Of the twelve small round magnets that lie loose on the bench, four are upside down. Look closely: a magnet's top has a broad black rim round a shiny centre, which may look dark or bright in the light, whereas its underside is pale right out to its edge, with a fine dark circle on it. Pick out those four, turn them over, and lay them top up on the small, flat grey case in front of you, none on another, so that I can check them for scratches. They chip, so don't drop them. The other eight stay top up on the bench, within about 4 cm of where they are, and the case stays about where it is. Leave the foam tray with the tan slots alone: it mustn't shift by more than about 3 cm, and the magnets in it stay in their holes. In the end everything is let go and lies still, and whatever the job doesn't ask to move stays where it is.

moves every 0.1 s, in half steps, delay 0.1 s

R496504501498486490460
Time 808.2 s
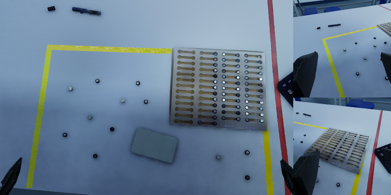C576 R569627257464528589593505536080e554634191 L431627258538525589592501460080e445638192

R492508500496474480460
R486516499493464475460
R479522498493464473478e529470480
R475528497493464473490e528466478
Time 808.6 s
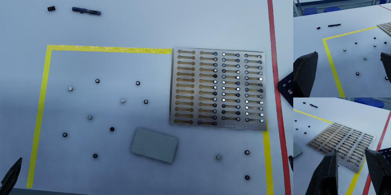C576 R568629257455535582587496549030e557632191 L431627258538525589592501460080e445638192

R471528499495462472500
R470524502497460474500
R473526499495462472500
R475528499495462472500e530470496
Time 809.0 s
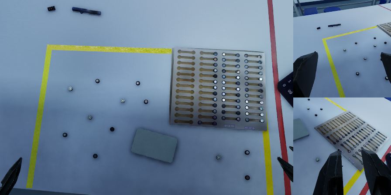C576 R562635257444548567570484570024e562627189 L431627258538525589592501460080e445638192

R473530499495462472500e534464496
R473528499495462474500
R471524499498464476500
R475528499495464472500
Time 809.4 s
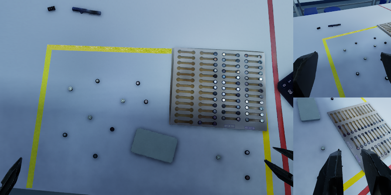C576 R558639256439559553551478583024e567622189 L431627258538525589592501460080e445638192

R475530499495464472500e533464514
R477530498495462472500e537458515
R475530499495464474500
R476528501498464476500
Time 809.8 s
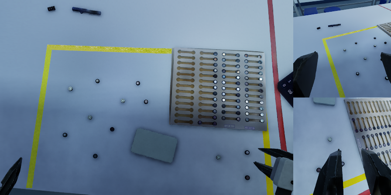C576 R554645256440571536527475593024e572617193 L431627258538525589592501460080e445638192

R478528502497464472500
R478530500495462472500e527466538
R477530498495464472500e528462540
R479532498495464472500
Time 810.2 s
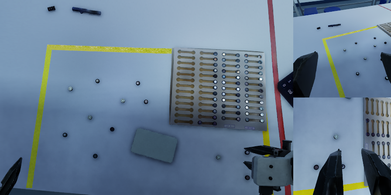C576 R550650256446582521501476597024e576614199 L431627258538525589592501460080e445638192

R478530500495464474500
R480532500495464472500
R483534497493464473500
R485536495493464473500e506490554
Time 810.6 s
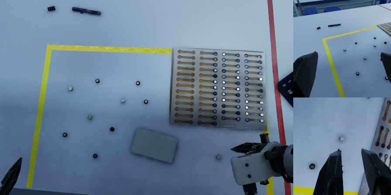C576 R545656256458591506473481594024e579611208 L431627258538525589592501460080e445638192

R489536496493466473500e504492552
R495526495494478481500
R495522497495482485500
R498520498497484484500
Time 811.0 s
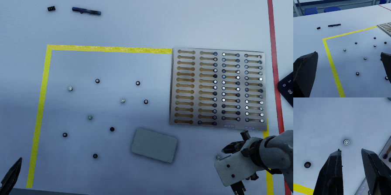C576 R543661256469595497456489589024e579611216 L431627258538525589592501460080e445638192

R497516505499482486500
R500514502498486488500e499494527
R501508504500490492500e502486522
R502508502498490490500
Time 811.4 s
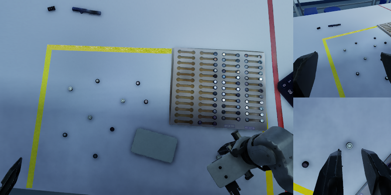C576 R542664255476597492446494584024e578612220 L431627258538525589592501460080e445638192

R501508504500486488500
R500508508499484486500
R501510506499482486500
R503506506500488490500e499488525
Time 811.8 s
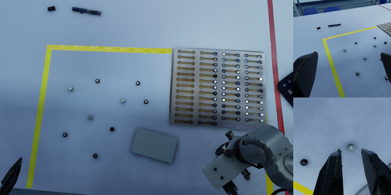C576 R541666255483598488439499579024e578612223 L431627258538525589592501460080e445638192

R505500505501494494500e503482516
R503498506
R495496505
R498494509
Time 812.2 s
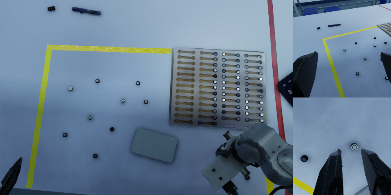C576 R542667255489599487436503576024e578611225 L431627258538525589592501460080e445638192

R498494509
R498494509
R500494508
R501496504
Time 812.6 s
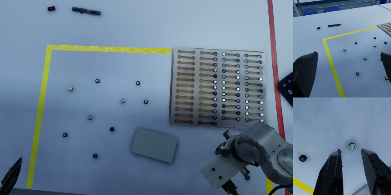C576 R542667256488599488436502577024e578611226 L431627258538525589592501460080e445638192

hold
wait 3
R500508500
R498516500
R498520500
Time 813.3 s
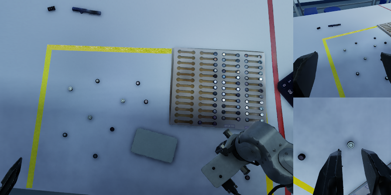C576 R542667256487598488436501577024e577611226 L431627258538525589592501460080e445638192

R498520498
R500516500
R500514500e499494506
R500514498e500492508
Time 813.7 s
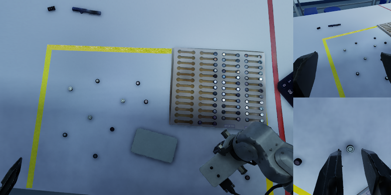C576 R541669256487598488436501577024e577612226 L431627258538525589592501460080e445638192

R502516498
R501514496
R502508500
R498504500
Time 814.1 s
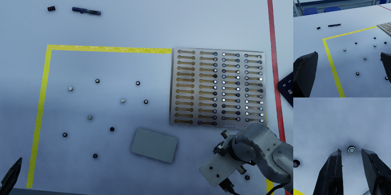C576 R542671256488599488436501577024e577611227 L431627258538525589592501460080e445638192

R498504500
R498504500
hold
hold
hold
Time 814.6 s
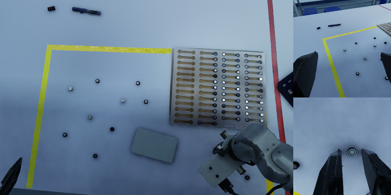C576 R541672256488598488436502577024e577611227 L431627258538525589592501460080e445638192

hold
hold
R500500500500500500476
R500500500500500500476
R500500500500500500490
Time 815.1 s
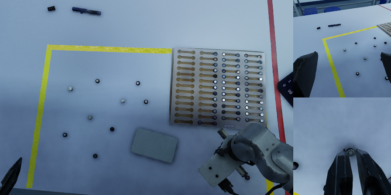C576 R541672256487598488436501577009e577611227 L431627258538525589592501460080e445638192

R500500500500500500491
R500500500500500500491
R500500500500500500491
R500490500 L509502502492508491460
R500482500 L517504505485518485460
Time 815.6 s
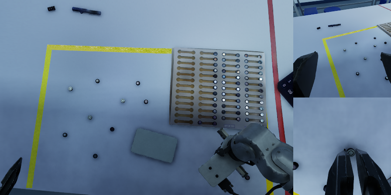C576 R541672256488598488436501577009e577611227 L431627258538525589592500460065e443637192

R498476500501504516491 L536508507479526477460
R496474503502508530491 L549512509477526476478e464472494
R487468505500512543491 L559514509477526476491e469474496
R475458509500512545491 L563516511477526476500
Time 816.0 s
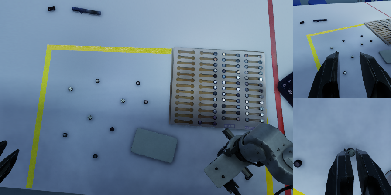C576 R542668256475596489439493579009e579608225 L438629260554531578584484448024e438634194

R466454513501512547491 L565514512479526473500
R462454513501512547491 L565514512477526476500
R460458516503512546491 L565514510477526476500
R460458516502512544491 L563516511477526476500
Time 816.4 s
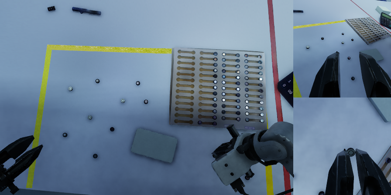C576 R536662257450586491448478582009e579607222 L449632263570532564571465439024e434633198

R459460518500512545491 L563516511477526476500
R454460517501514547491 L563516509476526478500
R454464517501514547491 L563516509476528478500e487498541
R456464516500514545491 L563516509476528478500
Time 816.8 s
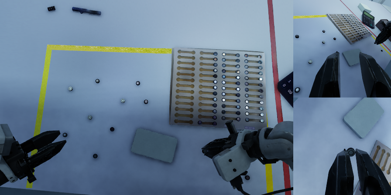C576 R529657259431573495459467585009e579609222 L459634265581529550558450436024e432634204

R457464518500512545491 L563516509475526476500
R457464518500512545491 L563514509475526476500
R457466518501514547491 L562516507475526476500
R457468518501514547491e478546492 L564516506475526476500
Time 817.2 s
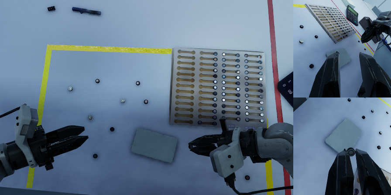C576 R520652262413549500476458587009e576616221 L471637267592523531538433437024e432635213

R457468518500514545491 L564514506477526476500
R459468518502514544491 L564512506478528478500e511502549
R459470518500512543491 L564512504478528478500e511500549
R460472516500512543491 L562510505479526477500
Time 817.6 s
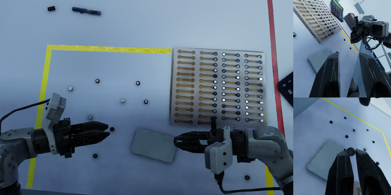C576 R512648264404528506492454588009e572623221 L480640268598515516521421442024e435636221

R474480511499508529491 L543504504486518482500
R477482508501508524491 L537500501489516486500
R479486508500506522491 L533498502492514487500
R477486506501506524491 L533498504492514487500
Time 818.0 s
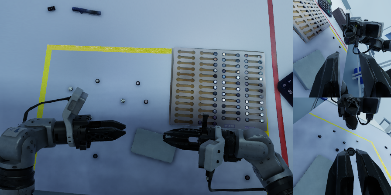C576 R507645266401511511505453588009e567629221 L488642269600506503507414449024e437636227

R481488506500504520491 L527498505492512489500
R487488505499504516491 L519496505497508493500
R489490504499504516491 L517494503497508493500
R490490502499504516491 L516492501496508491500
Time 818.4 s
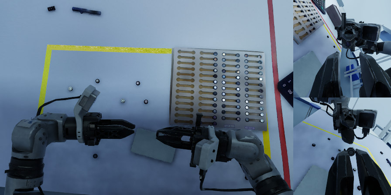C576 R503644267401501514512454588009e564632221 L492643269600501498500411454024e440637230

R490492502499504516491 L517492503496510491500
R490492502499502516491 L514492501498508490500
R490492502499502516491 L513492504498508490500
R490492502501502516491 L514490501498508490500e499490518
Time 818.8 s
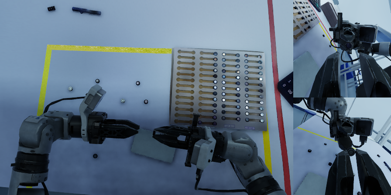C576 R502644268402493516518455588009e560634221 L494644269600497493494409458024e441636232

R494494499500502512491e481514495 L513490504499508492500e497488519
R496494499500502508491 L509486502501506494500
R500494500 L505488503
R500496498 L501486504
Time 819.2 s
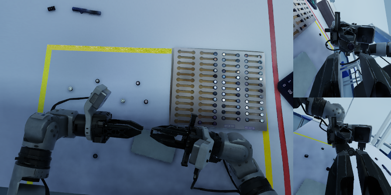C576 R501643269403487518522457587009e558636221 L496644268599494490490408461024e441635234

R497496496 L501486506
R497496494 L501486506
R497496496 L501488504
R498498498 L500492502
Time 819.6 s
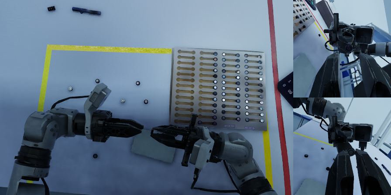C576 R501643268403487518522456587009e558636221 L496643269599493489489409460024e441635235

L500496502
hold
hold
hold
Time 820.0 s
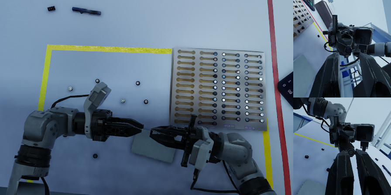C576 R500643268403486518522457588009e557636221 L496643269599493489489409459024e441635235

hold
L507500497
L515502493
L517502493
L515502493
L513500493
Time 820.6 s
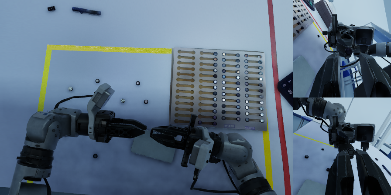C576 R500643268403486518522457588009e557636221 L498643268599493489489410458024e442636234

L511500494
L511500494
L511500494
L511500494
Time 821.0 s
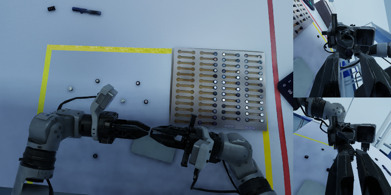C576 R500643268403486518522457587009e557636221 L500643268599494489489410458024e442637234

L507500497
L504502497
hold
hold
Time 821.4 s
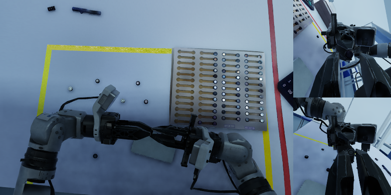C576 R500643268403486518522457587009e557636221 L501643267599493489489410458024e443637234

hold
hold
hold
hold
L502500500500498500475
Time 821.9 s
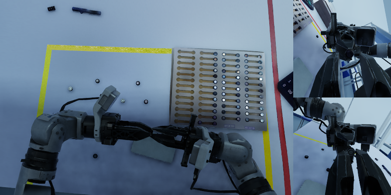C576 R500643268403486518522457587009e557636221 L501643267599493489489410459024e443637233

L500500500500500500475
L500500500500500500490
L500500500500500500491
L500500500500500500491
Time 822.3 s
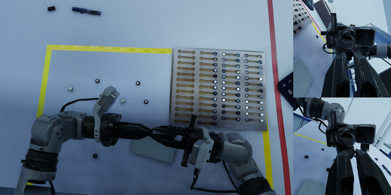C576 R500643268403486518522457588009e557636221 L501643267599493490489409459009e443637233

L500500500500500500491
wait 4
R500498500500500500515
R500498500500500500515
R500500498500500500511
hold
hold
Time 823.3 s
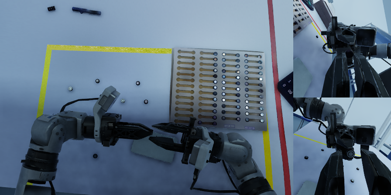C576 R500643268403486518522457587022e558636221 L501643267599493490489409459009e443637233

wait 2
R515502495 L494500503
R531502492 L487500505
R543498492499514494500 L484500503510508512491
R546496497496530491500 L488502502521514525491
R559490501497536486500 L489510498526518530491
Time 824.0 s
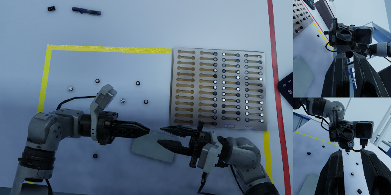C576 R506644266403488523526458587022e561635217 L499643268599497487491410456009e442636234

R569486507497536486500 L490518492526518528491
R561486511500528490500 L493518493521514523491
R555486512500530490500 L493518493523514524491
R558488514498534488500 L493520493526516528491
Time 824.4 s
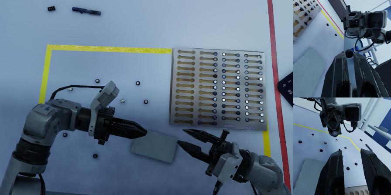C576 R517643266409497542540458582022e567629207 L498645267596515478500417445009e439632238

R543492510498526490500 L491524494528520531491
R520492510503512493500e499496484 L493526493531520533491
R505496507e495504495 L493528493531520533491
R504498501 L493528495531518535491
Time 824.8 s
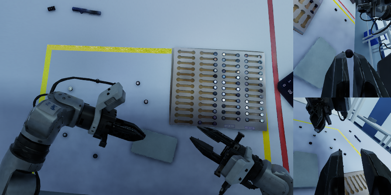C576 R523641268416501554548457576022e569627202 L496649265587538470507429430009e437628241

L493528495531518535491
L493528495531518535491
L493530495531518535491
L492530500533518535491
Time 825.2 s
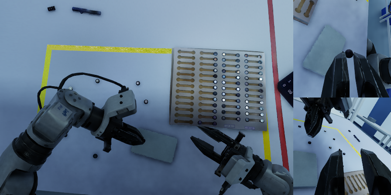C576 R523641268416502554548456576022e569627202 L496654263574560469510445417009e437625244

L492530500533518535491
L492528500533518535491
L492528501531518535491
L494528501531518533491
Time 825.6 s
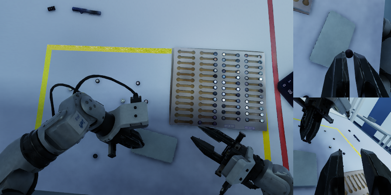C576 R523641268416502554548456576022e569627202 L495658262558576472508461408009e438623247

L496530503533518533491
L496528503532516531491
L495518507522510522491
L495514507520506519491
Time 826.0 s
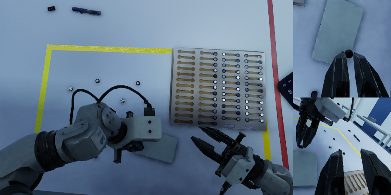C576 R523641268416502554548456576022e569627202 L495663260539590481502478402009e442621250

L498512509519506517491
L500512510519508517491
L498510513519506515491
L500510510519508517491
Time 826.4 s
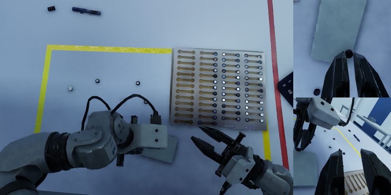C576 R523641268416502554548456576022e569627202 L494665260528595486498486401009e445620253

L500510510524510520491
L500508512524510520491
L498506511517504513491
L499502506507500507491
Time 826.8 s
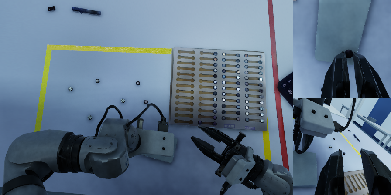C576 R523641268416502554548456576022e569627202 L494667261518598497491498400009e449619255

hold
L503498506
L503498507
L504496509
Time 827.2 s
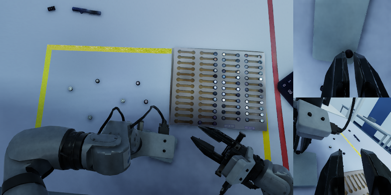C576 R523641268416502554548456576022e569627202 L494668260516599496492497400009e450617256

L504496509
L504496509
L503496507
L503498504
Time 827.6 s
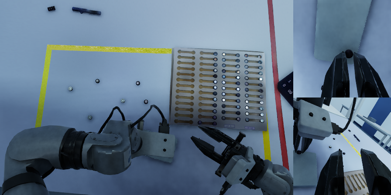C576 R523641268416502554548456576022e569627202 L494667261516599497492498400009e450617257

hold
hold
hold
hold
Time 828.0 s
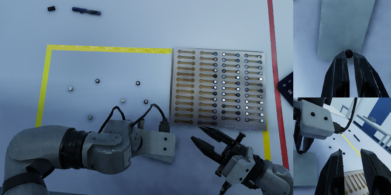C576 R523641268416502554548456576022e569627202 L494667262517599498492499400009e450617257

hold
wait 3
L500504502
L500508502
L500512500
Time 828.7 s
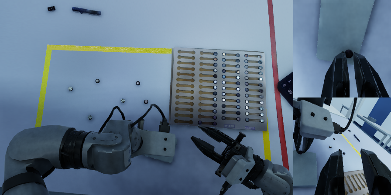C576 R523641268416502554548456576022e569627202 L494667262517599498493499400009e450617257

L498512498
L498512498
L498510500
L498508498
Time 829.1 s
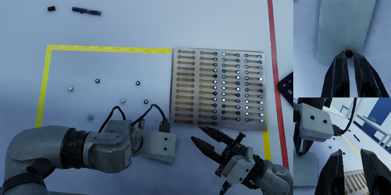C576 R523641268416502554548456576022e569627202 L495669262517599498492499400009e450617256

L498506498
L498506498
L498506498
L498504498
hold
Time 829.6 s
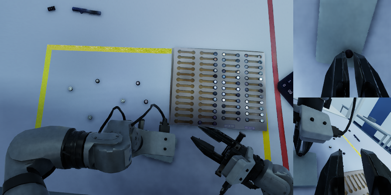C576 R523641268416502554548456576022e569627202 L494669262517599497492499400009e450618256

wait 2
L500502500500500500515
L500500500500500500515
L500500500500500500511
hold
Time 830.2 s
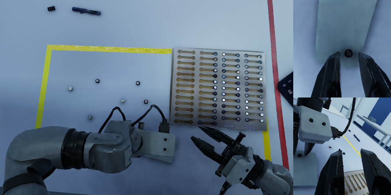C576 R523641268416502554548456576023e569627202 L494669262517599497492499400022e450618256

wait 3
L500492500
L500482500
L497470507500488500500
L495464515500476498500
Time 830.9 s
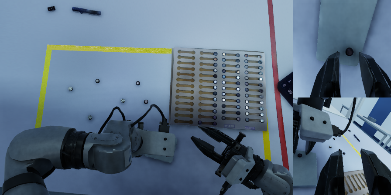C576 R523641268416502554548456576023e569627202 L494667263516599500494501400023e450616257

L484468532496468499500
L477472549494468499500
L482480546498478498500e485452507
L481490550498478498500e487454505
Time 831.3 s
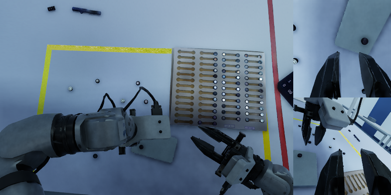C576 R523641268416502554548456576023e569627202 L491662271516599503511501401023e448609259

L476498555496476499500
L478500557498478498500
L477504559500480500500
L480504555502480500500
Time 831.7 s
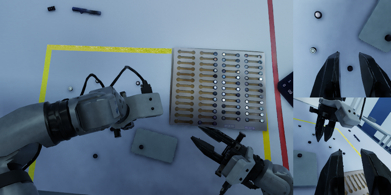C576 R523641268416502554548456576023e569627202 L487662279516599502523498403023e447603260

L480504555502482500500
L484502546502486500500
L490500534502490500500
L493504526504488499500
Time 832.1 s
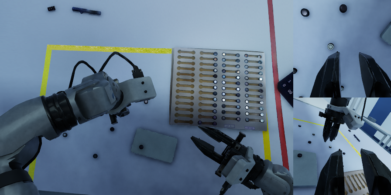C576 R523641268416502554548456576023e569627202 L484664285516599503531498405023e448603260

L494506522504488499500
L497506519502488498500
L499502518502490498500
L499502516502492498500
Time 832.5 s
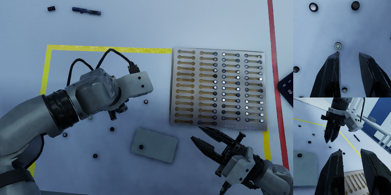C576 R523641268416502554548456576023e569627202 L483666288515599504538498407023e449604260

L499502514502492498500
L501504514502492498500
L501504514502492498500
L502500512504494497500
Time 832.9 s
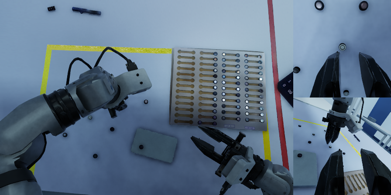C576 R523641268416502554548456576023e569627202 L482667289515599504541498409023e449605260

L502496510
L501494508
L501494506
L501494506
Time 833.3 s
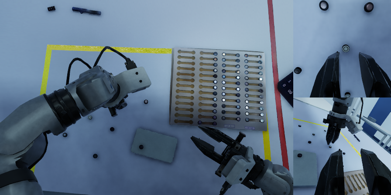C576 R523641268416502554548456576023e569627202 L482668290515599506543499410023e449605260

L501494506
L501496504
L501496504
hold
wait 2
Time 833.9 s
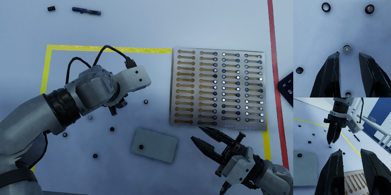C576 R523641268416502554548456576023e569627202 L483667291516598507543499410023e449605260

hold
L500506500
L498512502
L500516502
L498518498
L498518498
L499516496
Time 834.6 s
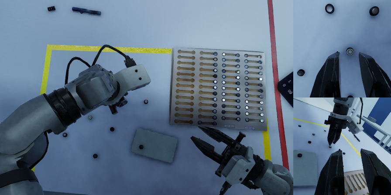C576 R523641268416502554548456576023e569627202 L482668292517598507544499410023e450606260

L499516496
L499518494
L499514496
L499510496
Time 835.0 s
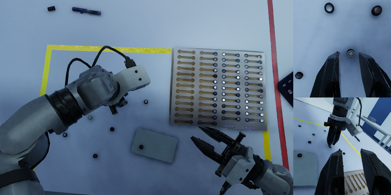C576 R523641268416502554548456576023e569627202 L482670292517598507544499410023e450607260

L499508496
L499508496
L499508494
L499506494
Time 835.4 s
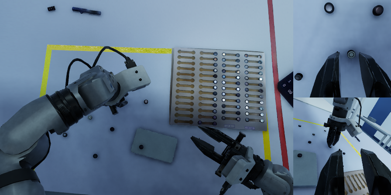C576 R523641268416502554548456576023e569627202 L482671292516598507544499410023e450607260

L499504496
hold
hold
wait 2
L500500500500500500476
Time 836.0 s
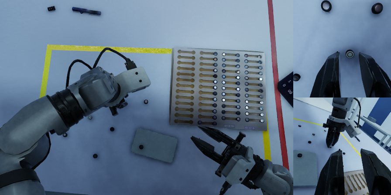C576 R523641268416502554548456576023e569627202 L482671291516598507543499410023e450607260

L500500500500500500476
L500500500500500500490
L500500500500500500491
L500500500500500500491
L500500500500500500491
R496502501500496502500 L500490500
R494502499501492504500 L500480500
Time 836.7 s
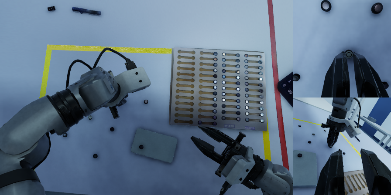C576 R523641268415502553547456576023e569627202 L482671291516599506543499410009e450607260

R487502498501490506500 L500476502493496485491
R485502497499490506500 L500474502484492470491
R481502497501490506500 L508466499482490459491
R479502498501490506500 L513460493482490457491
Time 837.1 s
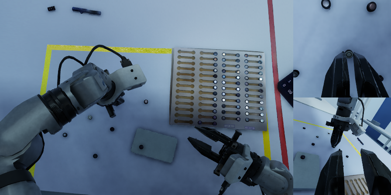C576 R521642268412500548543456579023e568628204 L481668291527596500545487412009e447606259

R477502498501490506500 L518456486479490455491
R477502498501490506500 L521456482479490455491
R479502498501490506500 L523456479479490453491
R479502498499490506500 L522454478481488453491
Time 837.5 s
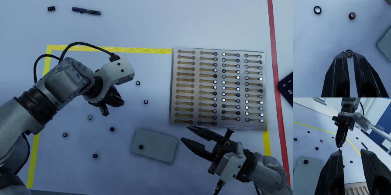C576 R517642267410497543540456581023e567630207 L483662288547588491545468417009e442605257

R477502498499490506500 L524454477481488453491
R477500498501490506500 L526454475481490453491
R477500498501488506500 L528456474481490453491
R478502500501488506500 L528456474481490453491
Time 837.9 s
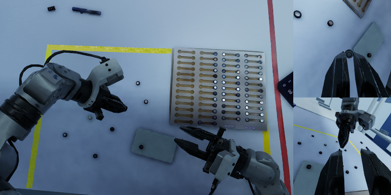C576 R514642267407495537535456583023e565632209 L486657283568571485540446426009e437607253

R478502500501490506500 L528454476481490453491
R478502500501490506500 L528454476481488453491
R476500501501488506500 L528454476481488453491e483530473
R476500501499488506500 L528454476481488453491e484534470
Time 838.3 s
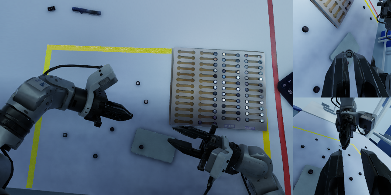C576 R509643267405492530530456585023e563634213 L490652276587546481526426438009e433611248

R478500500499490506500 L528454478483488452491
R478500502501490506500 L528454478485490454491
R484500501501492504500 L522464488492492467491
R486500501501494504500 L519468492493494473491
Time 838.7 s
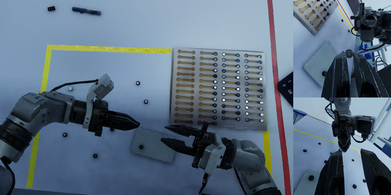C576 R506643268404490525527457586023e561635216 L494648272595526483513416447009e431616244

R486500501501494504500 L519472490491494475491
R486498503501494504500 L519476490491492473491
R488498502501494504500 L517476493492494477491
R490498502 L512480498495496483491
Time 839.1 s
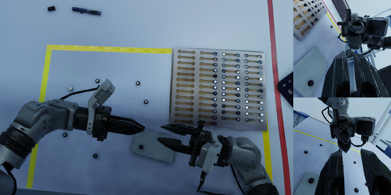C576 R504643268403489522524456587023e560636218 L497645269598511485503412453009e431619242

R492496501 L510484498495496483491
R492496501501496504500 L510486498494494481491
R490496502501494504500 L510486498492492479491
R490496502501494504500 L508484500492492479491
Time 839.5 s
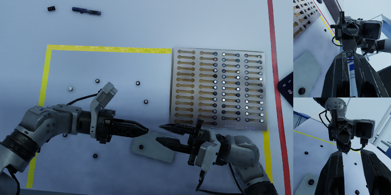C576 R504643268403488520523456587023e559636219 L499644268599503487496410456009e432622241

R490498500501494504500 L508484500492494479491
R492498500 L505486503495496485491
R494498501 L503490504498496490491
R496496501 L501492504499496494491
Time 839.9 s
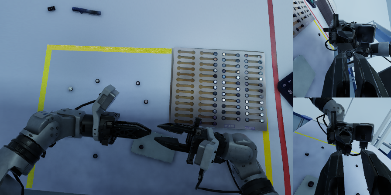C576 R503643268403487518522456587023e558636221 L500644267599495488491409459009e433623240

R496496501 L500490502499498494491
R496496501 L501490504
R496496501 L501490504
L498492502
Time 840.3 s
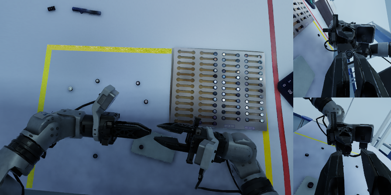C576 R503643268403486518522456587023e558636221 L500643267599494489490409459009e433624240

L498494502
hold
hold
hold
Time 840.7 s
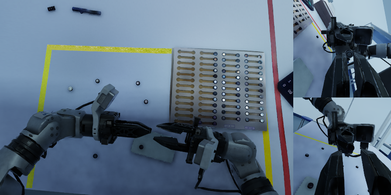C576 R503643268402486517522457587023e558636221 L500643268599493489489409459009e433624240

R494498501
R492498501
R488500502
R488502502
R490502500
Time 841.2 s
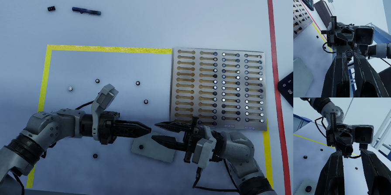C576 R501642269403485518523457587023e557637221 L500643268599493489489409459009e433624240

R492504500
R492504500
R494504499
R498504500
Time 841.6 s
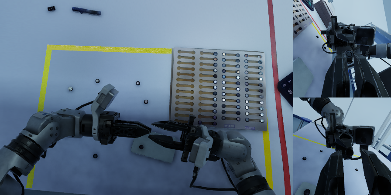C576 R500642269403485518523457587023e556637222 L500643268599493489489409459009e433624240

R500504498
R500504498
R500504498
R500504498
hold
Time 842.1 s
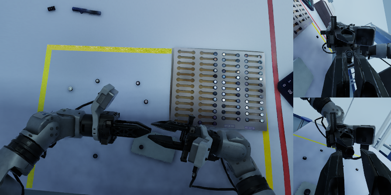C576 R500642269403485517522457587023e556637222 L500643268599493489489409459009e433624240

hold
R500502500500500498477
R500502500500500498477
R500500500500500500491
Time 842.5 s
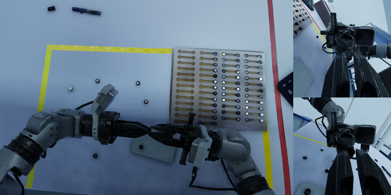C576 R500643269403486517522456587009e556637222 L500643268599493489489409459009e433624240

R500500500498500500492
R502500500498500500492
hold
hold
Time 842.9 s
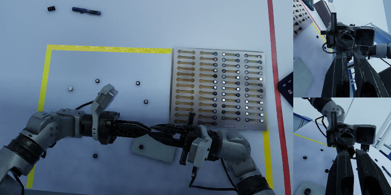C576 R500643269402486517522456587009e557637222 L500643268599493489489409459009e433624240

hold
hold
hold
L500500500500500500515
L500500500500500500515
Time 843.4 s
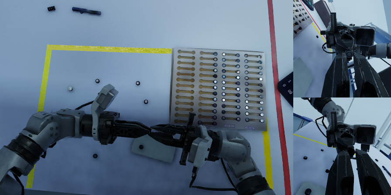C576 R500643269403486517522457588009e557637222 L500642268599493489489409459010e433624240

L500502500500500500511
hold
hold
hold
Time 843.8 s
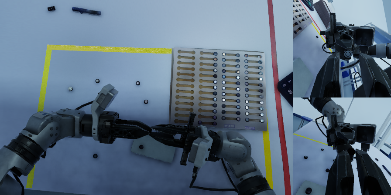C576 R500643269402486517522457588009e557637221 L500642268599493489489409459023e432623240

hold
R506500499 L486502503
R512500498 L471500508
R516502497497500484492 L467502508507502517500
R516504497492502467492 L471504508512504532500
R511510494490500457492 L468506504516508542500
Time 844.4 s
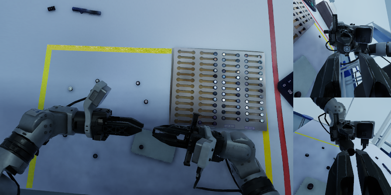C576 R503643268402495518518457589009e561634220 L495642270599501489496411455023e431620240

R507514495488500457492 L462510505516510542500
R511520496488500457492 L455516508516508544500
R513524495490502455492 L451520511516508544500
R513526495490502455492 L449522512517508546500
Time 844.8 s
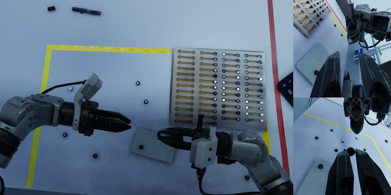C576 R505646267404523516506461592009e569627219 L488643272595527485515418445023e428612242

R514528497490502455492 L447524512517508546500
R512530498490502455492 L447528512516506544500
R512530498489502453492e509482515 L448530514518506543500
R512532498489502453492e506486519 L450530516519506545500
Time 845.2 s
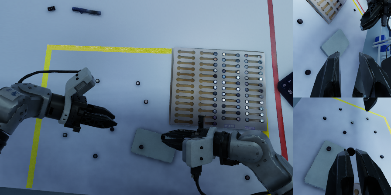C576 R507651266414548514497467594009e573622221 L480647274584552485531431435023e427607243

R514530499489502453491 L450532516519506545500
R516532501489502453491 L450536516519506545500
R518536497487504452491 L448538516519506545500
R518536499489504451491 L450538517519506547500
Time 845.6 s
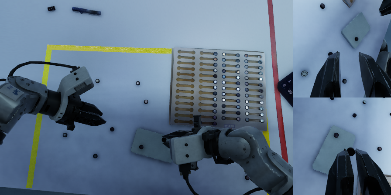C576 R508655265427567510490475596009e573620226 L473651276570570488541446427023e427604243

R518538499489504451491 L452540517521504547500e502504502
R514538499489504451491 L456542516521504547500e503510504
R514536499489504453491 L463538517520506543500
R514526501494504467491 L473524517516504530500
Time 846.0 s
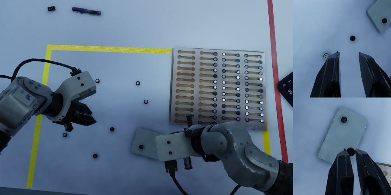C576 R509660264448585504484486598009e569619235 L466658278549587494550466420023e427604244

R515522503495504472491 L478524512513502526500
R511518506498504476491 L481526510513502524500
R508516509498504476491 L485526507510502522500
R510516510498504478491 L485524505510502521500
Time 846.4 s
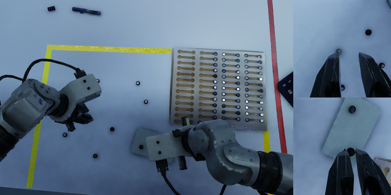C576 R510664263464593499482494598009e564618243 L464663280534594500551482416023e428605245

R508510513501504486491 L487518505507500515500
R507506513501504486491 L489514504507502515500
R505504513501504486491 L491514504507502517500
R503504516501502484491 L490514502508502519500
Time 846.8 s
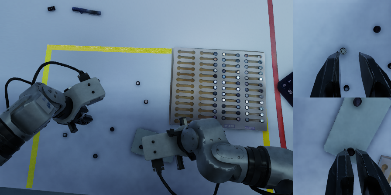C576 R510666262473596496482499598009e560618247 L463665280526596503551488415023e429607246

R505506513501504482491 L491512504508502519500
R503506514501504482491 L491514504508500519500
R505504513501504486491 L491512504507500517500
R505502515504504491491 L491506504506500511500
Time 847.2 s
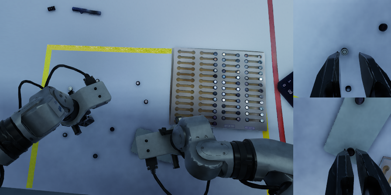C576 R510667262483598493482503598009e556617250 L463667280517598506551496414023e431608247

R503498516506504497491 L491502506505500505500
R499496516506502499491 L493500505
R499494518506502501491 L493500507
R499494516506502501491 L493500505
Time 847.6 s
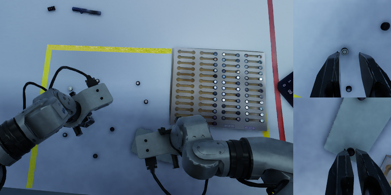C576 R511667262484599493483504598009e556617251 L463668280516598506550497413023e431608247

R498494513506502501491 L493500505
R500496510 L496498503
R499498506
R496498503
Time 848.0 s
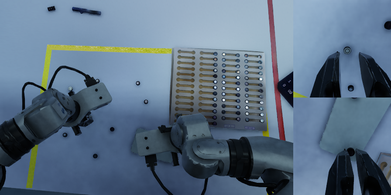C576 R511667264484599496484502599009e555616251 L462667280515598508551499414023e431608247

hold
hold
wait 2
R500504500 L498506500
R500508500 L498512500
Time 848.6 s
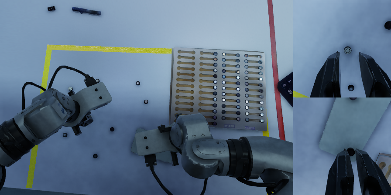C576 R511667264484599496484501599009e555616251 L462668280515599508551499414023e431609247

R502510500 L498514502
R504514497 L498514502
R504514497 L502514500
R504514497 L502514500
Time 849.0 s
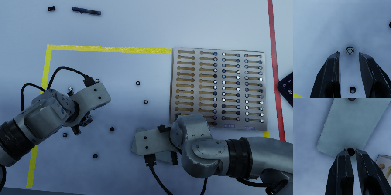C576 R511668265484599497483500599009e555617251 L461669281515598508551499414023e431609247

R501512496 L504514499
R503510495 L504510499
R503508495 L504508497
R503506495 L502504498
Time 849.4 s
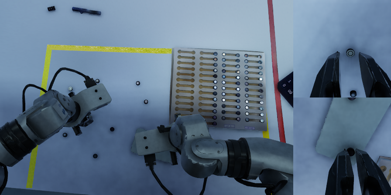C576 R510669265483599497483500599009e555618250 L461671281515598508551499414023e431610247

R506506497 L502504498
R503506495 L502504498
R504504497 L502504498
hold
hold
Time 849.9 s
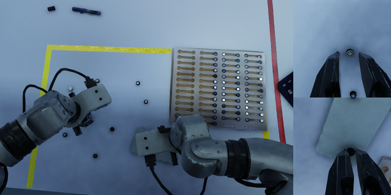C576 R511670264484599496483501599009e555618250 L461671280515599508551499414023e431610247

hold
hold
R502500500500500500515 L502500500498500500476
R500500500500500500515 L502500500498500500476
R500500500500500500512 L500498500500500500491
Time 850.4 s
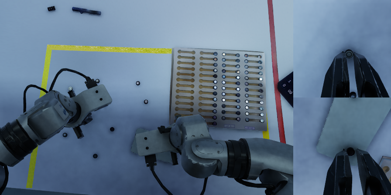C576 R511670264484599496483501599016e555618250 L461671280515599508551499414009e431610247

L500498502500500500491
L500498502500500500491
hold
hold
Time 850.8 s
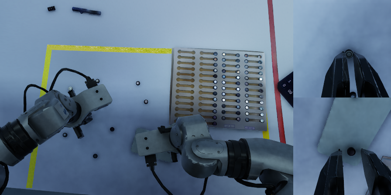C576 R511670264484599496483501599023e555618250 L461671280515599507551499414009e431610247

R500490500 L500490502
R500482500 L500482500
R498478500503498516500 L502476498493496485491
R498480498508498533500 L504476497486494470491
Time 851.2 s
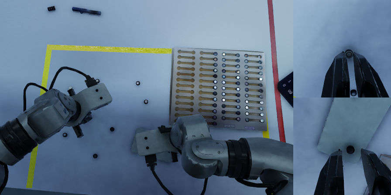C576 R511668264483598497484500599023e558618248 L461669280516599506551497414009e431609247

R496474499510498545500 L516466499484492458491
R486462503515496548500 L526458497483492454491
R483454507517496550500 L535454493483492454491
R485452507517496550500 L541454492483492454491
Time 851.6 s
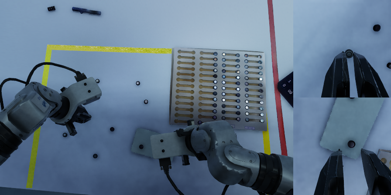C576 R513665264459591503486490599023e567619238 L464664279539592497552476418009e428607245

R485452507517496550500 L545456490481492455491
R485450509517496550500 L544458488479490455491
R488452510515496548500 L546460487481490453491
R492452510515496548500 L548462487481490453491
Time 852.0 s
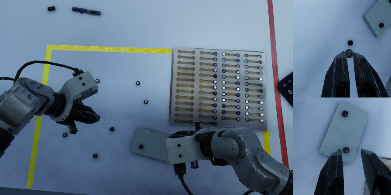C576 R512660264438578509489480597023e573619227 L470658277558581490548456424009e428607244

R491452508515498548500 L550462486481492453491
R493454507515498548500 L553462488481492453491
R491454508516498550500 L552462486481492453491
R491454508516500550500 L552462486481490453491
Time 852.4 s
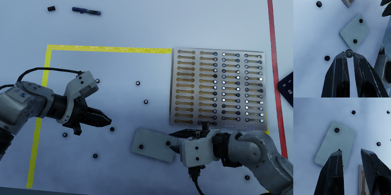C576 R511654265420558514494470595023e574620220 L478653274578561485537436433009e428610243

R489456506514500550500 L553462488483490452491
R489456506513500548500e474538482 L555462488483490452491e508540488
R487460507513500548500 L555462490483490452491e512544488
R489464506512500544500 L549462491484490456491
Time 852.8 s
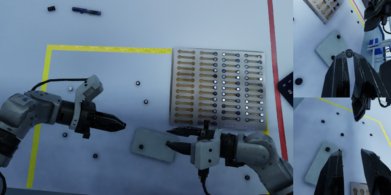C576 R508647266406528517505461592023e570626217 L489649271593534484519419444009e429616241

R493476503508500531500 L532470496490492469491
R490482502507498527500 L528476497491494473491
R488482502505498526500 L528478495491496473491
R488484502505500526500 L528480495489496474491
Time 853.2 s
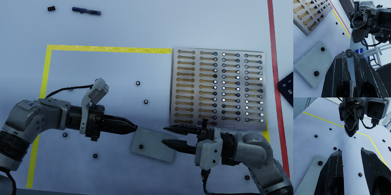C576 R506645267402511518512457590023e566631217 L494645269597517485508414450009e431621240

R490488500504500522500 L522482496492494477491
R492490500503498518500 L516484497495496483491
R494490499503498518500 L514486497495496483491
R493492497501498518500 L514488497495496483491
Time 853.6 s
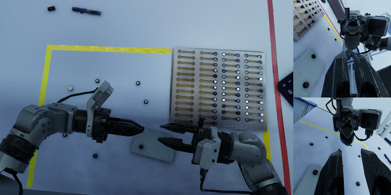C576 R505644268402502518516456589023e562634218 L497644269599509486501411454009e432623239

R491492498502498520500 L514488497492496481491
R492492500504498520500 L512488498492496481491
R494494499504500520500 L512488498492496479491
R495494497503500518500 L510488498492496481491
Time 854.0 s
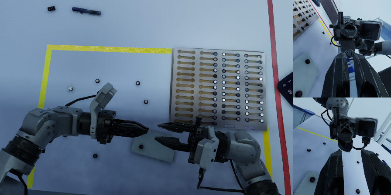C576 R503643268402493518519456588023e559636219 L499644268599500488495410457009e433626238

R497494496500500512500 L506490499495498487491
R497494496499498506500 L502490500497498493491
R497494496 L502492500499498494491
R497494496 L502492500
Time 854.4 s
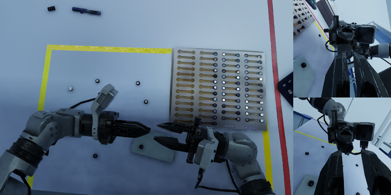C576 R503643268402488518521456587023e557637220 L500644268599495489491409458009e434627238

R500494498 L502492500
R500496498 L502492500
L502496498
hold
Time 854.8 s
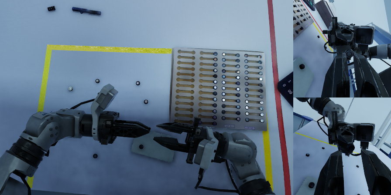C576 R503643268402487517521457588023e557637220 L500643268599493490490410459009e434627238

hold
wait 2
R494498503
R491500504
R489500504
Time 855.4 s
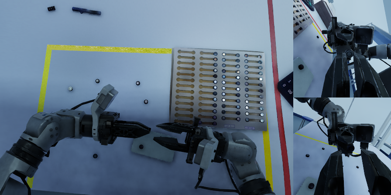C576 R502643268402486517521457588023e557637220 L500643268599493490489410459009e434627238

R486502503
R488502502
R486502503
R486502503
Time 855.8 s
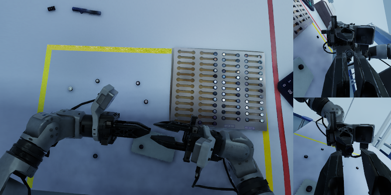C576 R501643269402486517521457588023e556637221 L500643268599493490489410459009e434627238

R490502502
R494504501
R496502501
R496502501
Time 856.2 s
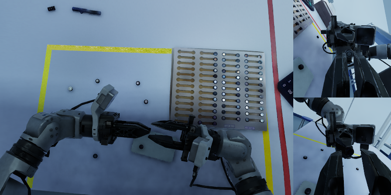C576 R500642269402486517521457588023e555637221 L500643268599493490489410459009e434627238

R498504500
R498502498
hold
hold
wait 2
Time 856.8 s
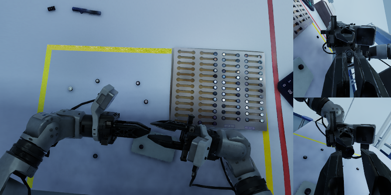C576 R500643269402487517521457588023e555638221 L500643268599493490489410459009e434627238

R500502500500500502476
R500500500500500502476
R500502500500502500490
R500500500500500500492
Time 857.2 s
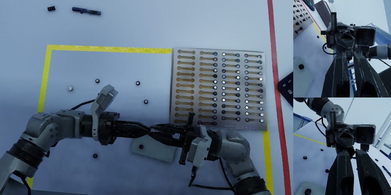C576 R499643269403486517522457588009e555638221 L500643268599493490489410459009e434627238

R500500500500500500492
R500500500500500500492
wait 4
L500498500500500500515
L500498500500500500515
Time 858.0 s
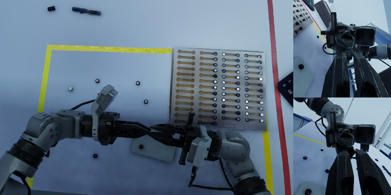C576 R499643269403486517522457588009e555638221 L500643268599493490489409459012e434627238

L500498502500500500511
hold
hold
hold
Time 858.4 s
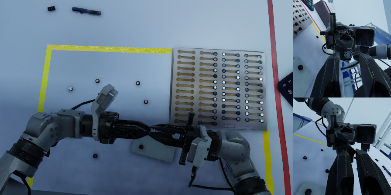C576 R499643269403486517522457588009e555638221 L500642268599493490489410459023e434627238

hold
R508500499 L485502505
R514500497 L469502508
R518502497497500484492 L463504509503500518500
R516502497492502469492 L465506509509500535500
R511508492490502457492 L459508512510502543500
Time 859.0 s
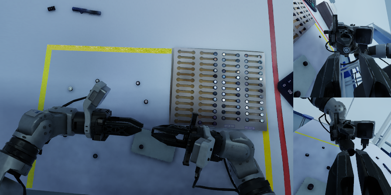C576 R502643268402492517519457588009e558636220 L495642270599498490494410458023e432624238

R504514489488500457492 L451506519510502543500
R504520487488502457492 L440514528510500545500
R504522487488502457492 L434522529509498547500
R503526485488502456492 L433528531509498547500
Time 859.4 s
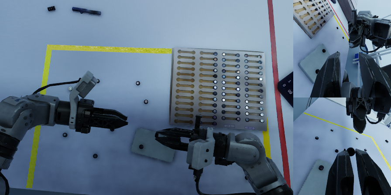C576 R503647266404523517507461592009e567630217 L486643274596527491519416450023e428615241

R502526487488502456492 L431528533509498547500
R502528487490502455492 L431532535509498549500
R502528489490502455492e507490515 L430534538509498549500
R504530489490502455492e500494522 L430536538509496549500
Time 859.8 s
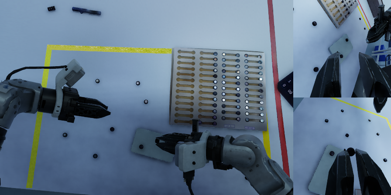C576 R503651264414548514497467594009e571626219 L475646281585552493540428444023e428609244

R504530489488502456492 L428536538510496551500
R506532489487502454492 L430536538509496549500
R508534488487502452492 L430538540509498549500
R508536490487502452492 L432540539509498549500
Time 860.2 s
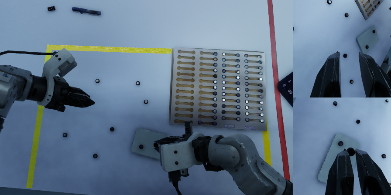C576 R503655262430570510489475596009e569625226 L465651288568573498558445440023e430606248

R508538488487504454492 L432540539512498551500
R508538490487504454491 L432542539512498551500
R511536492488504456492 L436542538511498549500
R511526496492504467492 L450530528509498535500
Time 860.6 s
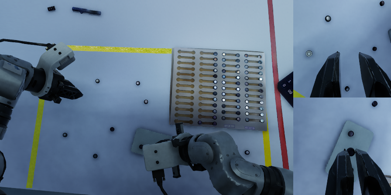C576 R503660260451587504483486598009e564624238 L456657294546589503570466437023e434605251

R512526498493506473492 L457528522508498531500
R511522502493506475492 L463526521508498529500
R505518505496504476492 L465526521508498529500
R507516505498504480492 L467520518507498525500
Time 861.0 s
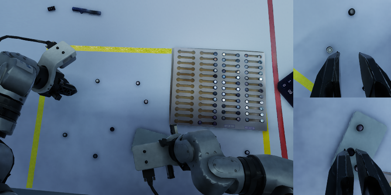C576 R503663259463593500482493598009e559623244 L452662297534594506574477437023e436606253

R505510507499504486492 L474514513506500519500
R506508509499504486492 L477512508506500519500
R502504510499504486492 L481512508506500519500
R501504508499504486492 L485516505504500520500e506516499
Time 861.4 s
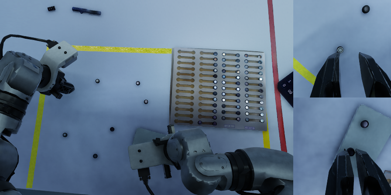C576 R504666259473596498482497598009e554621248 L450664299524597509576487436023e438607254

R503506507499504486492 L484514503503500518500e506516499
R503506507500502488492 L483510507505498517500
R501504508498502488492 L483506509507498517500
R501502508498502488492 L485510507505498517500
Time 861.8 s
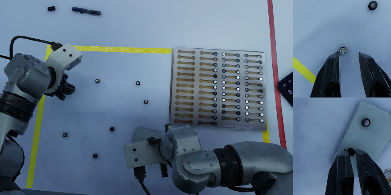C576 R504666259480598497482500598009e551620251 L449667299518598510577493436023e438609254

R501502508499502492492 L487506505505500513500
R501500506 L488502502502500510500
R499498506 L488500502501500506500
R497498507 L486500503501498506500
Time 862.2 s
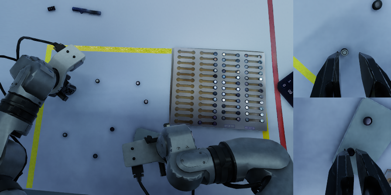C576 R504667259485599495482502598009e549619252 L449668299514598511577497436023e439610254

R498496509 L487500505
R498496509 L487498505
R499498506 L491498504
R499498504 L494500501
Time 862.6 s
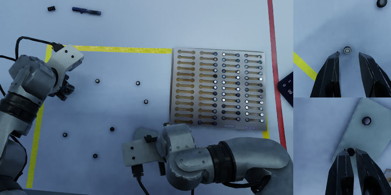C576 R504667259485599495483502598009e548619252 L448668299512599512577498437023e439610254

L496500501
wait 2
R500504502 L498504500
R500508500 L500508500
R500512500 L500512500
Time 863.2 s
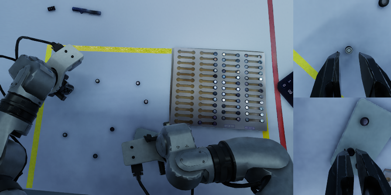C576 R504667259484599495483502598009e548619252 L448668300511599512577499437023e439610254

R500512498 L502516498
R500512498 L502514498
R499512496 L502512500
R500512498 L502512500
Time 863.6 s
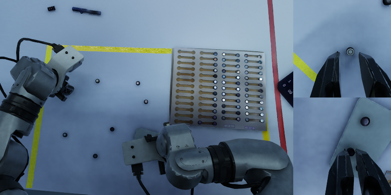C576 R504669260484599496483502599009e549620252 L447670300511599512577499437023e439611254

R500508498 L502510500
R502504498 L502506498
R501502496 L504504497
R501502496 L504504497
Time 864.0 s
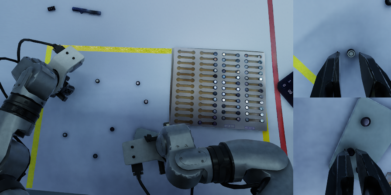C576 R504669260484599496483502599009e549621251 L447671300511599512577500436023e440611254

R501504496 L502502498
R500502498 L502502498
hold
hold
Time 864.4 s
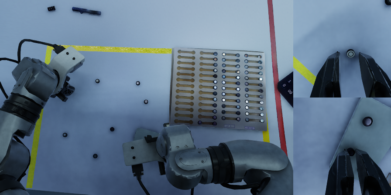C576 R504670259484599495483502599009e549621251 L448671300511599512577499437023e440611254

hold
R500500500500500502516 L502502500500500500476
R500500500500500500516 L502502500500500500476
R500500500502500500511 L500500500500500500491
L500500500500500500491
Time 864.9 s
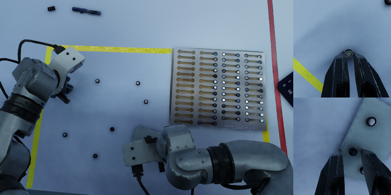C576 R504670259484599495482502598023e549621251 L448671299511599512577499437009e440611254

L500500500500500500491
hold
R500492500 L502492500
R500482500 L500482500
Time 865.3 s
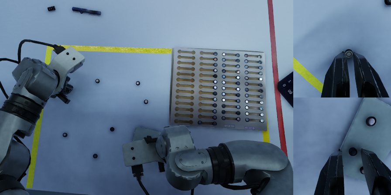C576 R504670259484599496483501599023e549621251 L448671299511599512577499437009e440611254

R500478500503500518500 L504472497497500482491
R500482498506500533500 L504468497492500469491
R498476500510500545500 L521462490490502459491
R487462507517496548500 L533456482490502457491
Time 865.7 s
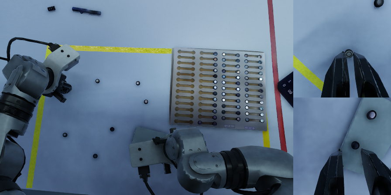C576 R506668258474597497485499599023e555622247 L449667299522597509577488437009e438609253

R490456512519496547500 L545454471490500455491
R490454512517496550500 L559454469491502453491
R492454510516496550500 L562458464489502451491
R494452509517494550500 L562460464489500453491
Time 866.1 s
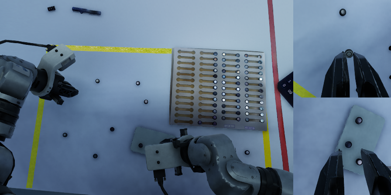C576 R506662260446584507488484598023e567624232 L457660293550587502569462439009e434608250

R496452513517496548500 L565460465489500453491
R498454513515496548500 L566460463489500451491
R498454513516498550500 L564460463491500451491
R502456512515498548500 L565460465491500451491
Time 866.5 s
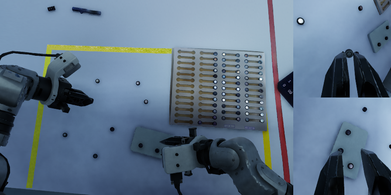C576 R506657261428568512492475596023e571624222 L467655286569572496558442442009e432610248

R503456514515498548500 L565460467491500453491
R505458513515498548500 L565460467491500453491
R502458512514498550500 L569462465491500451491e502542477
R502460512511498549500 L569462465493500450491e506548477
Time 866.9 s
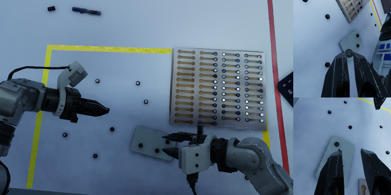C576 R507651264411542516500464593023e570626215 L479651279588547491537422449009e431616243

R500460512511500549500 L567460467493500452491
R500464512511500547500e467534496 L560460472493500454491
R501474508508500533500e473526499 L543468480496500468491
R500480508505500528500 L535474483497500472491
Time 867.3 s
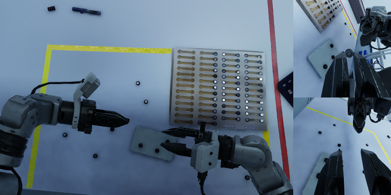C576 R506646266404520518508459591023e566631215 L489647273596526490519414453009e432623240

R495482507505500526500 L534476484497500474491
R491482508505500526500 L535480483497500474491
R494486503504500522500 L528482487498500478491
R496490501503498516500 L521484490499500482491
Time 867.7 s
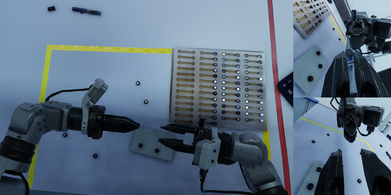C576 R505644268402506518514457589023e562634216 L494645271599513489507411456009e434627238

R496492499503498518500 L517486491499500484491
R496492499503500518500 L515488491499500482491
R496494499501500518500 L515488493499500482491
R498494498501500516500 L513488493497500482491
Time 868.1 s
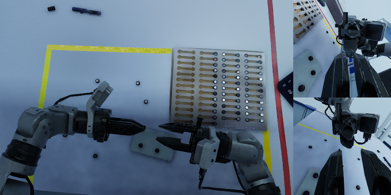C576 R504644268402497518518456588023e559636218 L498644269599503490498410457009e435629237

R496494499501498516500 L511492494497500484491
R496494499503500516500 L511492492497500484491
R496494499503500516500 L513492492497502486491
R499494496502500512500 L509494492496502491491
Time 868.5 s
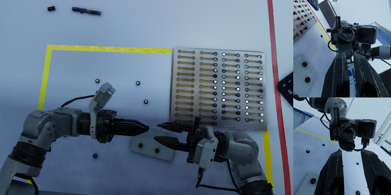C576 R503644268402489518521456587023e556638219 L499643269599496490492410458009e436631236

R502494498500500508500 L505496493497502494491
R501494496 L503496493
R499494496 L503496493
R499494496 L503496493
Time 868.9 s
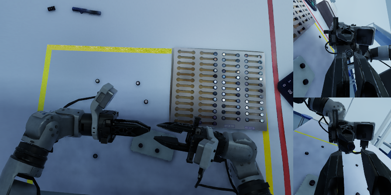C576 R503644268402488518522456587023e555638219 L500643269599495490491409459009e437631236

R500496498 L503496493
L503494495
L502496498
hold
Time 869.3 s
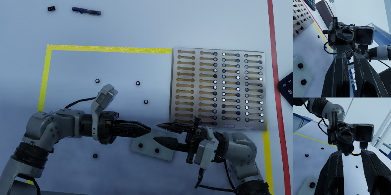C576 R503643268403486518522457587023e555638219 L500643268599493490490409459009e437631236

hold
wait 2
R496500501
R493500503
R489500504
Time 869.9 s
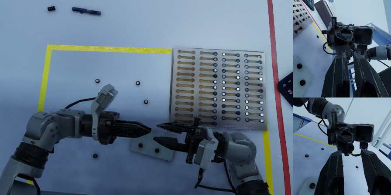C576 R502643268403485518522457588023e555638219 L500643268599493489489409459009e437631236

R487500505
R489500504
R489500504
R488500502
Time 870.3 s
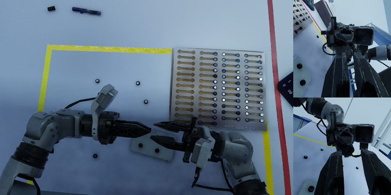C576 R501643269403485518523458588023e554638219 L500643268599493489489409459009e437631236

R492500501
R496500501
hold
hold
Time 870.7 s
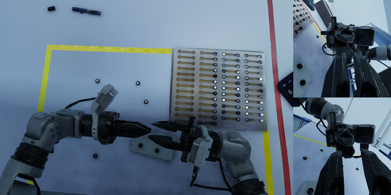C576 R500643269403485518523458588023e554639220 L500643268599493489489409459009e437631236

hold
R498500502502498498477
R498500502502498498477
R500502500500500498490
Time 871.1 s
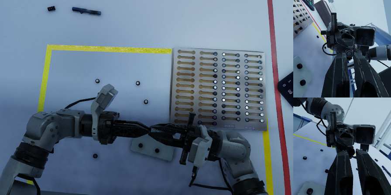C576 R500642269403486517522457588010e554639220 L500643268599493490489409459009e437631236

R500502500500500500491
R500502500500500500491
R500502500500500500491
hold
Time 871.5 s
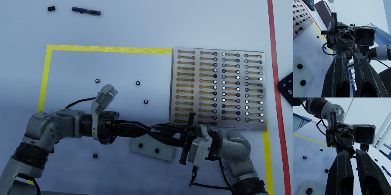C576 R500643269403486517522457587009e554638220 L500643268599493490489409459009e437632236

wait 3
L502498500500500498515
L502498500500500498515
L500498500502500500511
hold
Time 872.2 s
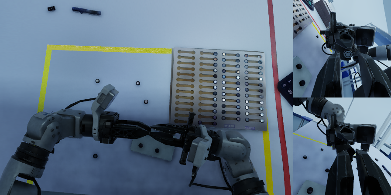C576 R500643269402486517522457588009e554639220 L500643268599493489489409460023e437632236

hold
hold
hold
R508498499 L483502505
R514498497 L469500508
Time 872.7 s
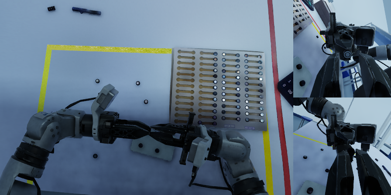C576 R500643269402486517521457588009e555638220 L499642268599492489488410459023e436631235

R518500497495500485491 L455502510499484504500
R516502497492502469491 L450500507499470506500
R507508497491502463491 L438490504501464504500
R500512498492500467491 L430482505505468503500
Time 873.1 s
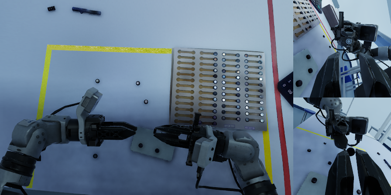C576 R502644268402498517516457589009e559636218 L491644268600497500497408460023e432630230

R502514500492502471491 L426482506505470503500
R502520498489502465491 L427482502505466503500
R501524496488502459491 L425484500505462505500
R499528496488502456491 L452482503507474503500
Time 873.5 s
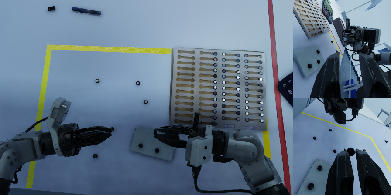C576 R503647268404523517507460592009e564632218 L477643267597501523510408461023e426626219

R498530498488502456491 L478482510506486501500e499500482
R498528500490502455491 L494490509504496499500
R500530500488502456491 L494500503
R500530500487502454491e498494531 L496504499
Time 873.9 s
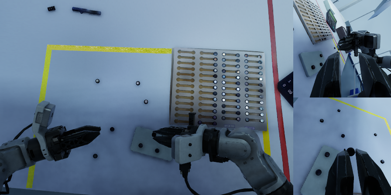C576 R502651268414548515497466594009e567629221 L474641268596500527512410459023e424625215

R502532498487502454491e491498538 L496502501
R504534499487504454491
R504534499487504454491
R504534499487504454491
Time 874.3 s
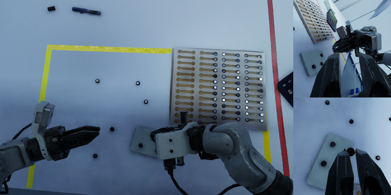C576 R501656267430570510489476596009e565628230 L474641268596500528512410459023e424625214

R504534497487502454491
R506536497487504454491
R508534499488504456491
R511528502492506467491
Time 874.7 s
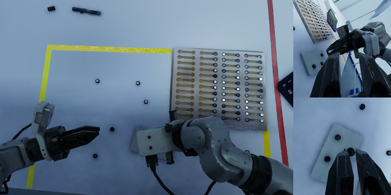C576 R500660267451587503483486598009e559625241 L474641268596500528512410459023e424625214

R511524504495506472491
R509520506495504474491
R506514509496504476491
R508514509496504478491
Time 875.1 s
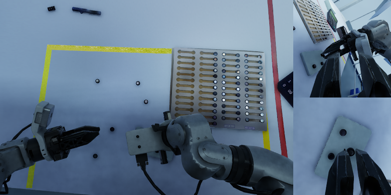C576 R500664266465594499482494598009e554623247 L474641268596500528512410459023e424625214

R508510509499504486491
R506508511499504482491
R504506511498504478491
R502508512497504472491
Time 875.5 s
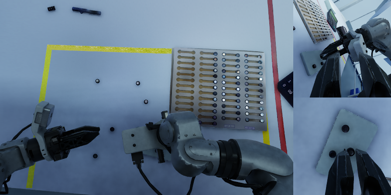C576 R500666266475597496481499598009e550621251 L474641268596500528512410459023e424625214

R508508509498504480491
R506504509500504490491
R506500509
R502496512
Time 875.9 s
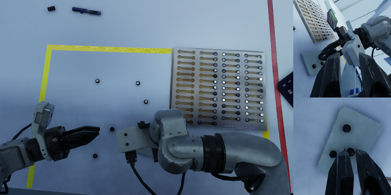C576 R501667266484599494482503598009e545620253 L474641268596500528512410459023e424625214

R500496512
R500496512
R500496512
R498496511
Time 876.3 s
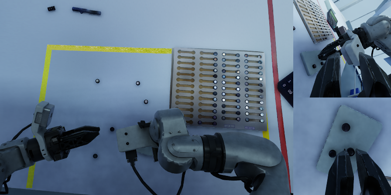C576 R501667266484599495482502598009e545619253 L474641268596500528512410459023e424625214

R499496506
hold
hold
hold
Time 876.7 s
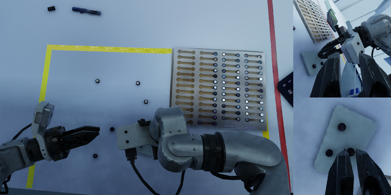C576 R501667267484599496483502599009e545619253 L474641268596500528512410459023e424625214

R498504502
R499508504
R497512507
R497514505
R496512503
R498510500
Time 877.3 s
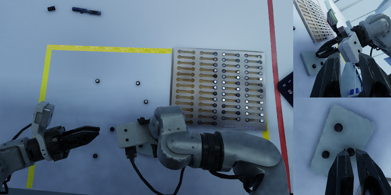C576 R501668268484599496483501599009e545620253 L474641268596500528512410459023e424625214

R498510498
R500508498
R500506498
R500504498
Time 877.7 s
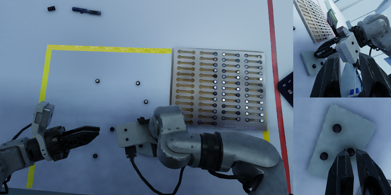C576 R501669268484599496483501598009e545620253 L474641268596500528512410459023e424625214

R500504498
R500504498
hold
hold
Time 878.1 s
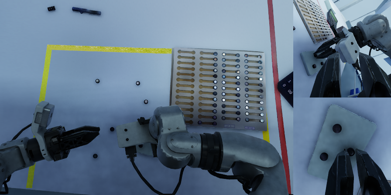C576 R501669268484599496483501599009e545620253 L474641268596500528512410459023e424625214

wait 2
R500500498500500500515
R500500500500500500515
R500500500500500500511
hold
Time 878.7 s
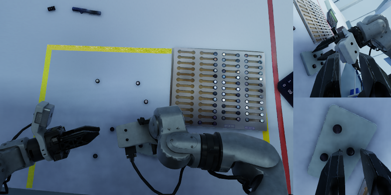C576 R501669268484599496483502599022e545620253 L474641268596500528512410459023e424625214

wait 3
R500492500
R500482500
R504466499498500511500
R510456500496502521500
R536440499495500529500
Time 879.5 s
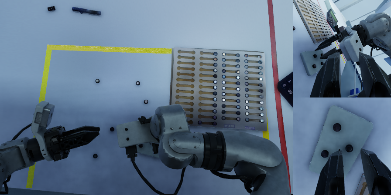C576 R501666269481598496484500599022e548619252 L474641268596500528512410459023e424625214

R556426496494498532500
R566430496495496529500
R552442496497494527500
R542456498498494523500
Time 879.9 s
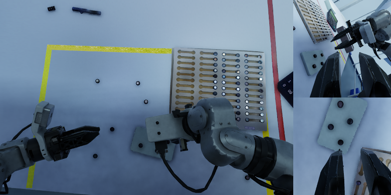C576 R514656269464593493485502599022e563616245 L474641268596500528512410459023e424625214

R537464501499496516500e545468469
R524474499500498512500e531468482
R520482498498500511500
R516486499496500513500
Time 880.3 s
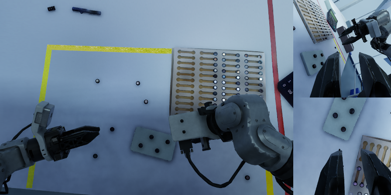C576 R519652269458591492483501599022e570612240 L474641268596500528512410459023e424625214

R520488500496500511500
R518488501498500511500
R516490501498500509500
R514492501497500507500e514480489
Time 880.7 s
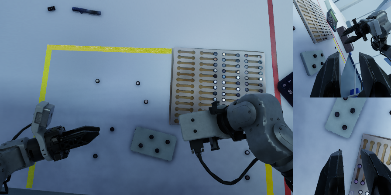C576 R523650268453588491483501598022e573611237 L474641268596500528512410459023e424625214

R513492502499502506500e513478492
R512494498497502507500
R509494496497500507500
R510492500
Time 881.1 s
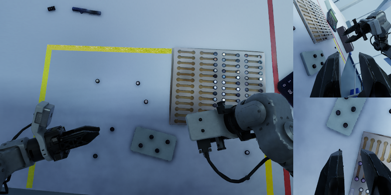C576 R524650268450586490482501598023e574609235 L474641268596500528512410459023e424625214

R507492503
R504496501
R504496501
R504496499
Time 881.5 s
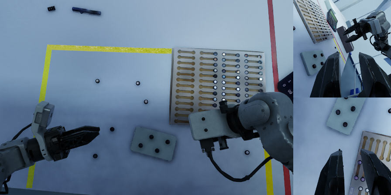C576 R525649269450586491482500598023e575609235 L474641268596501528512410459023e424625214

R504496499
R502496500
hold
hold
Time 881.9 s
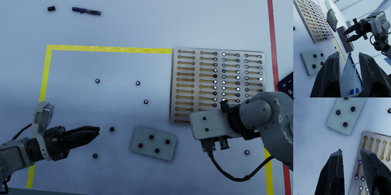C576 R525649269449586490482501598023e575608234 L474641268596501528512410459023e424625214

hold
hold
hold
hold
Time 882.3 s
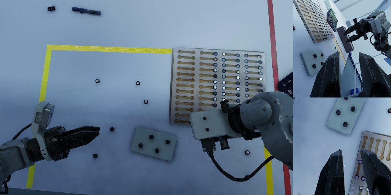C576 R525649269449586490482501598023e575608234 L474641268596501528512410459023e424625214

hold
hold
hold
hold
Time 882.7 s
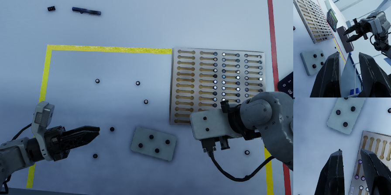C576 R525649268449586490483501598023e575608234 L474641268596501528512410459023e424625214

hold
hold
hold
hold
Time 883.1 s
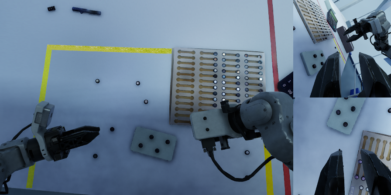C576 R525649268449586490483501598023e575608234 L474641268596501528512410459023e424625214

done
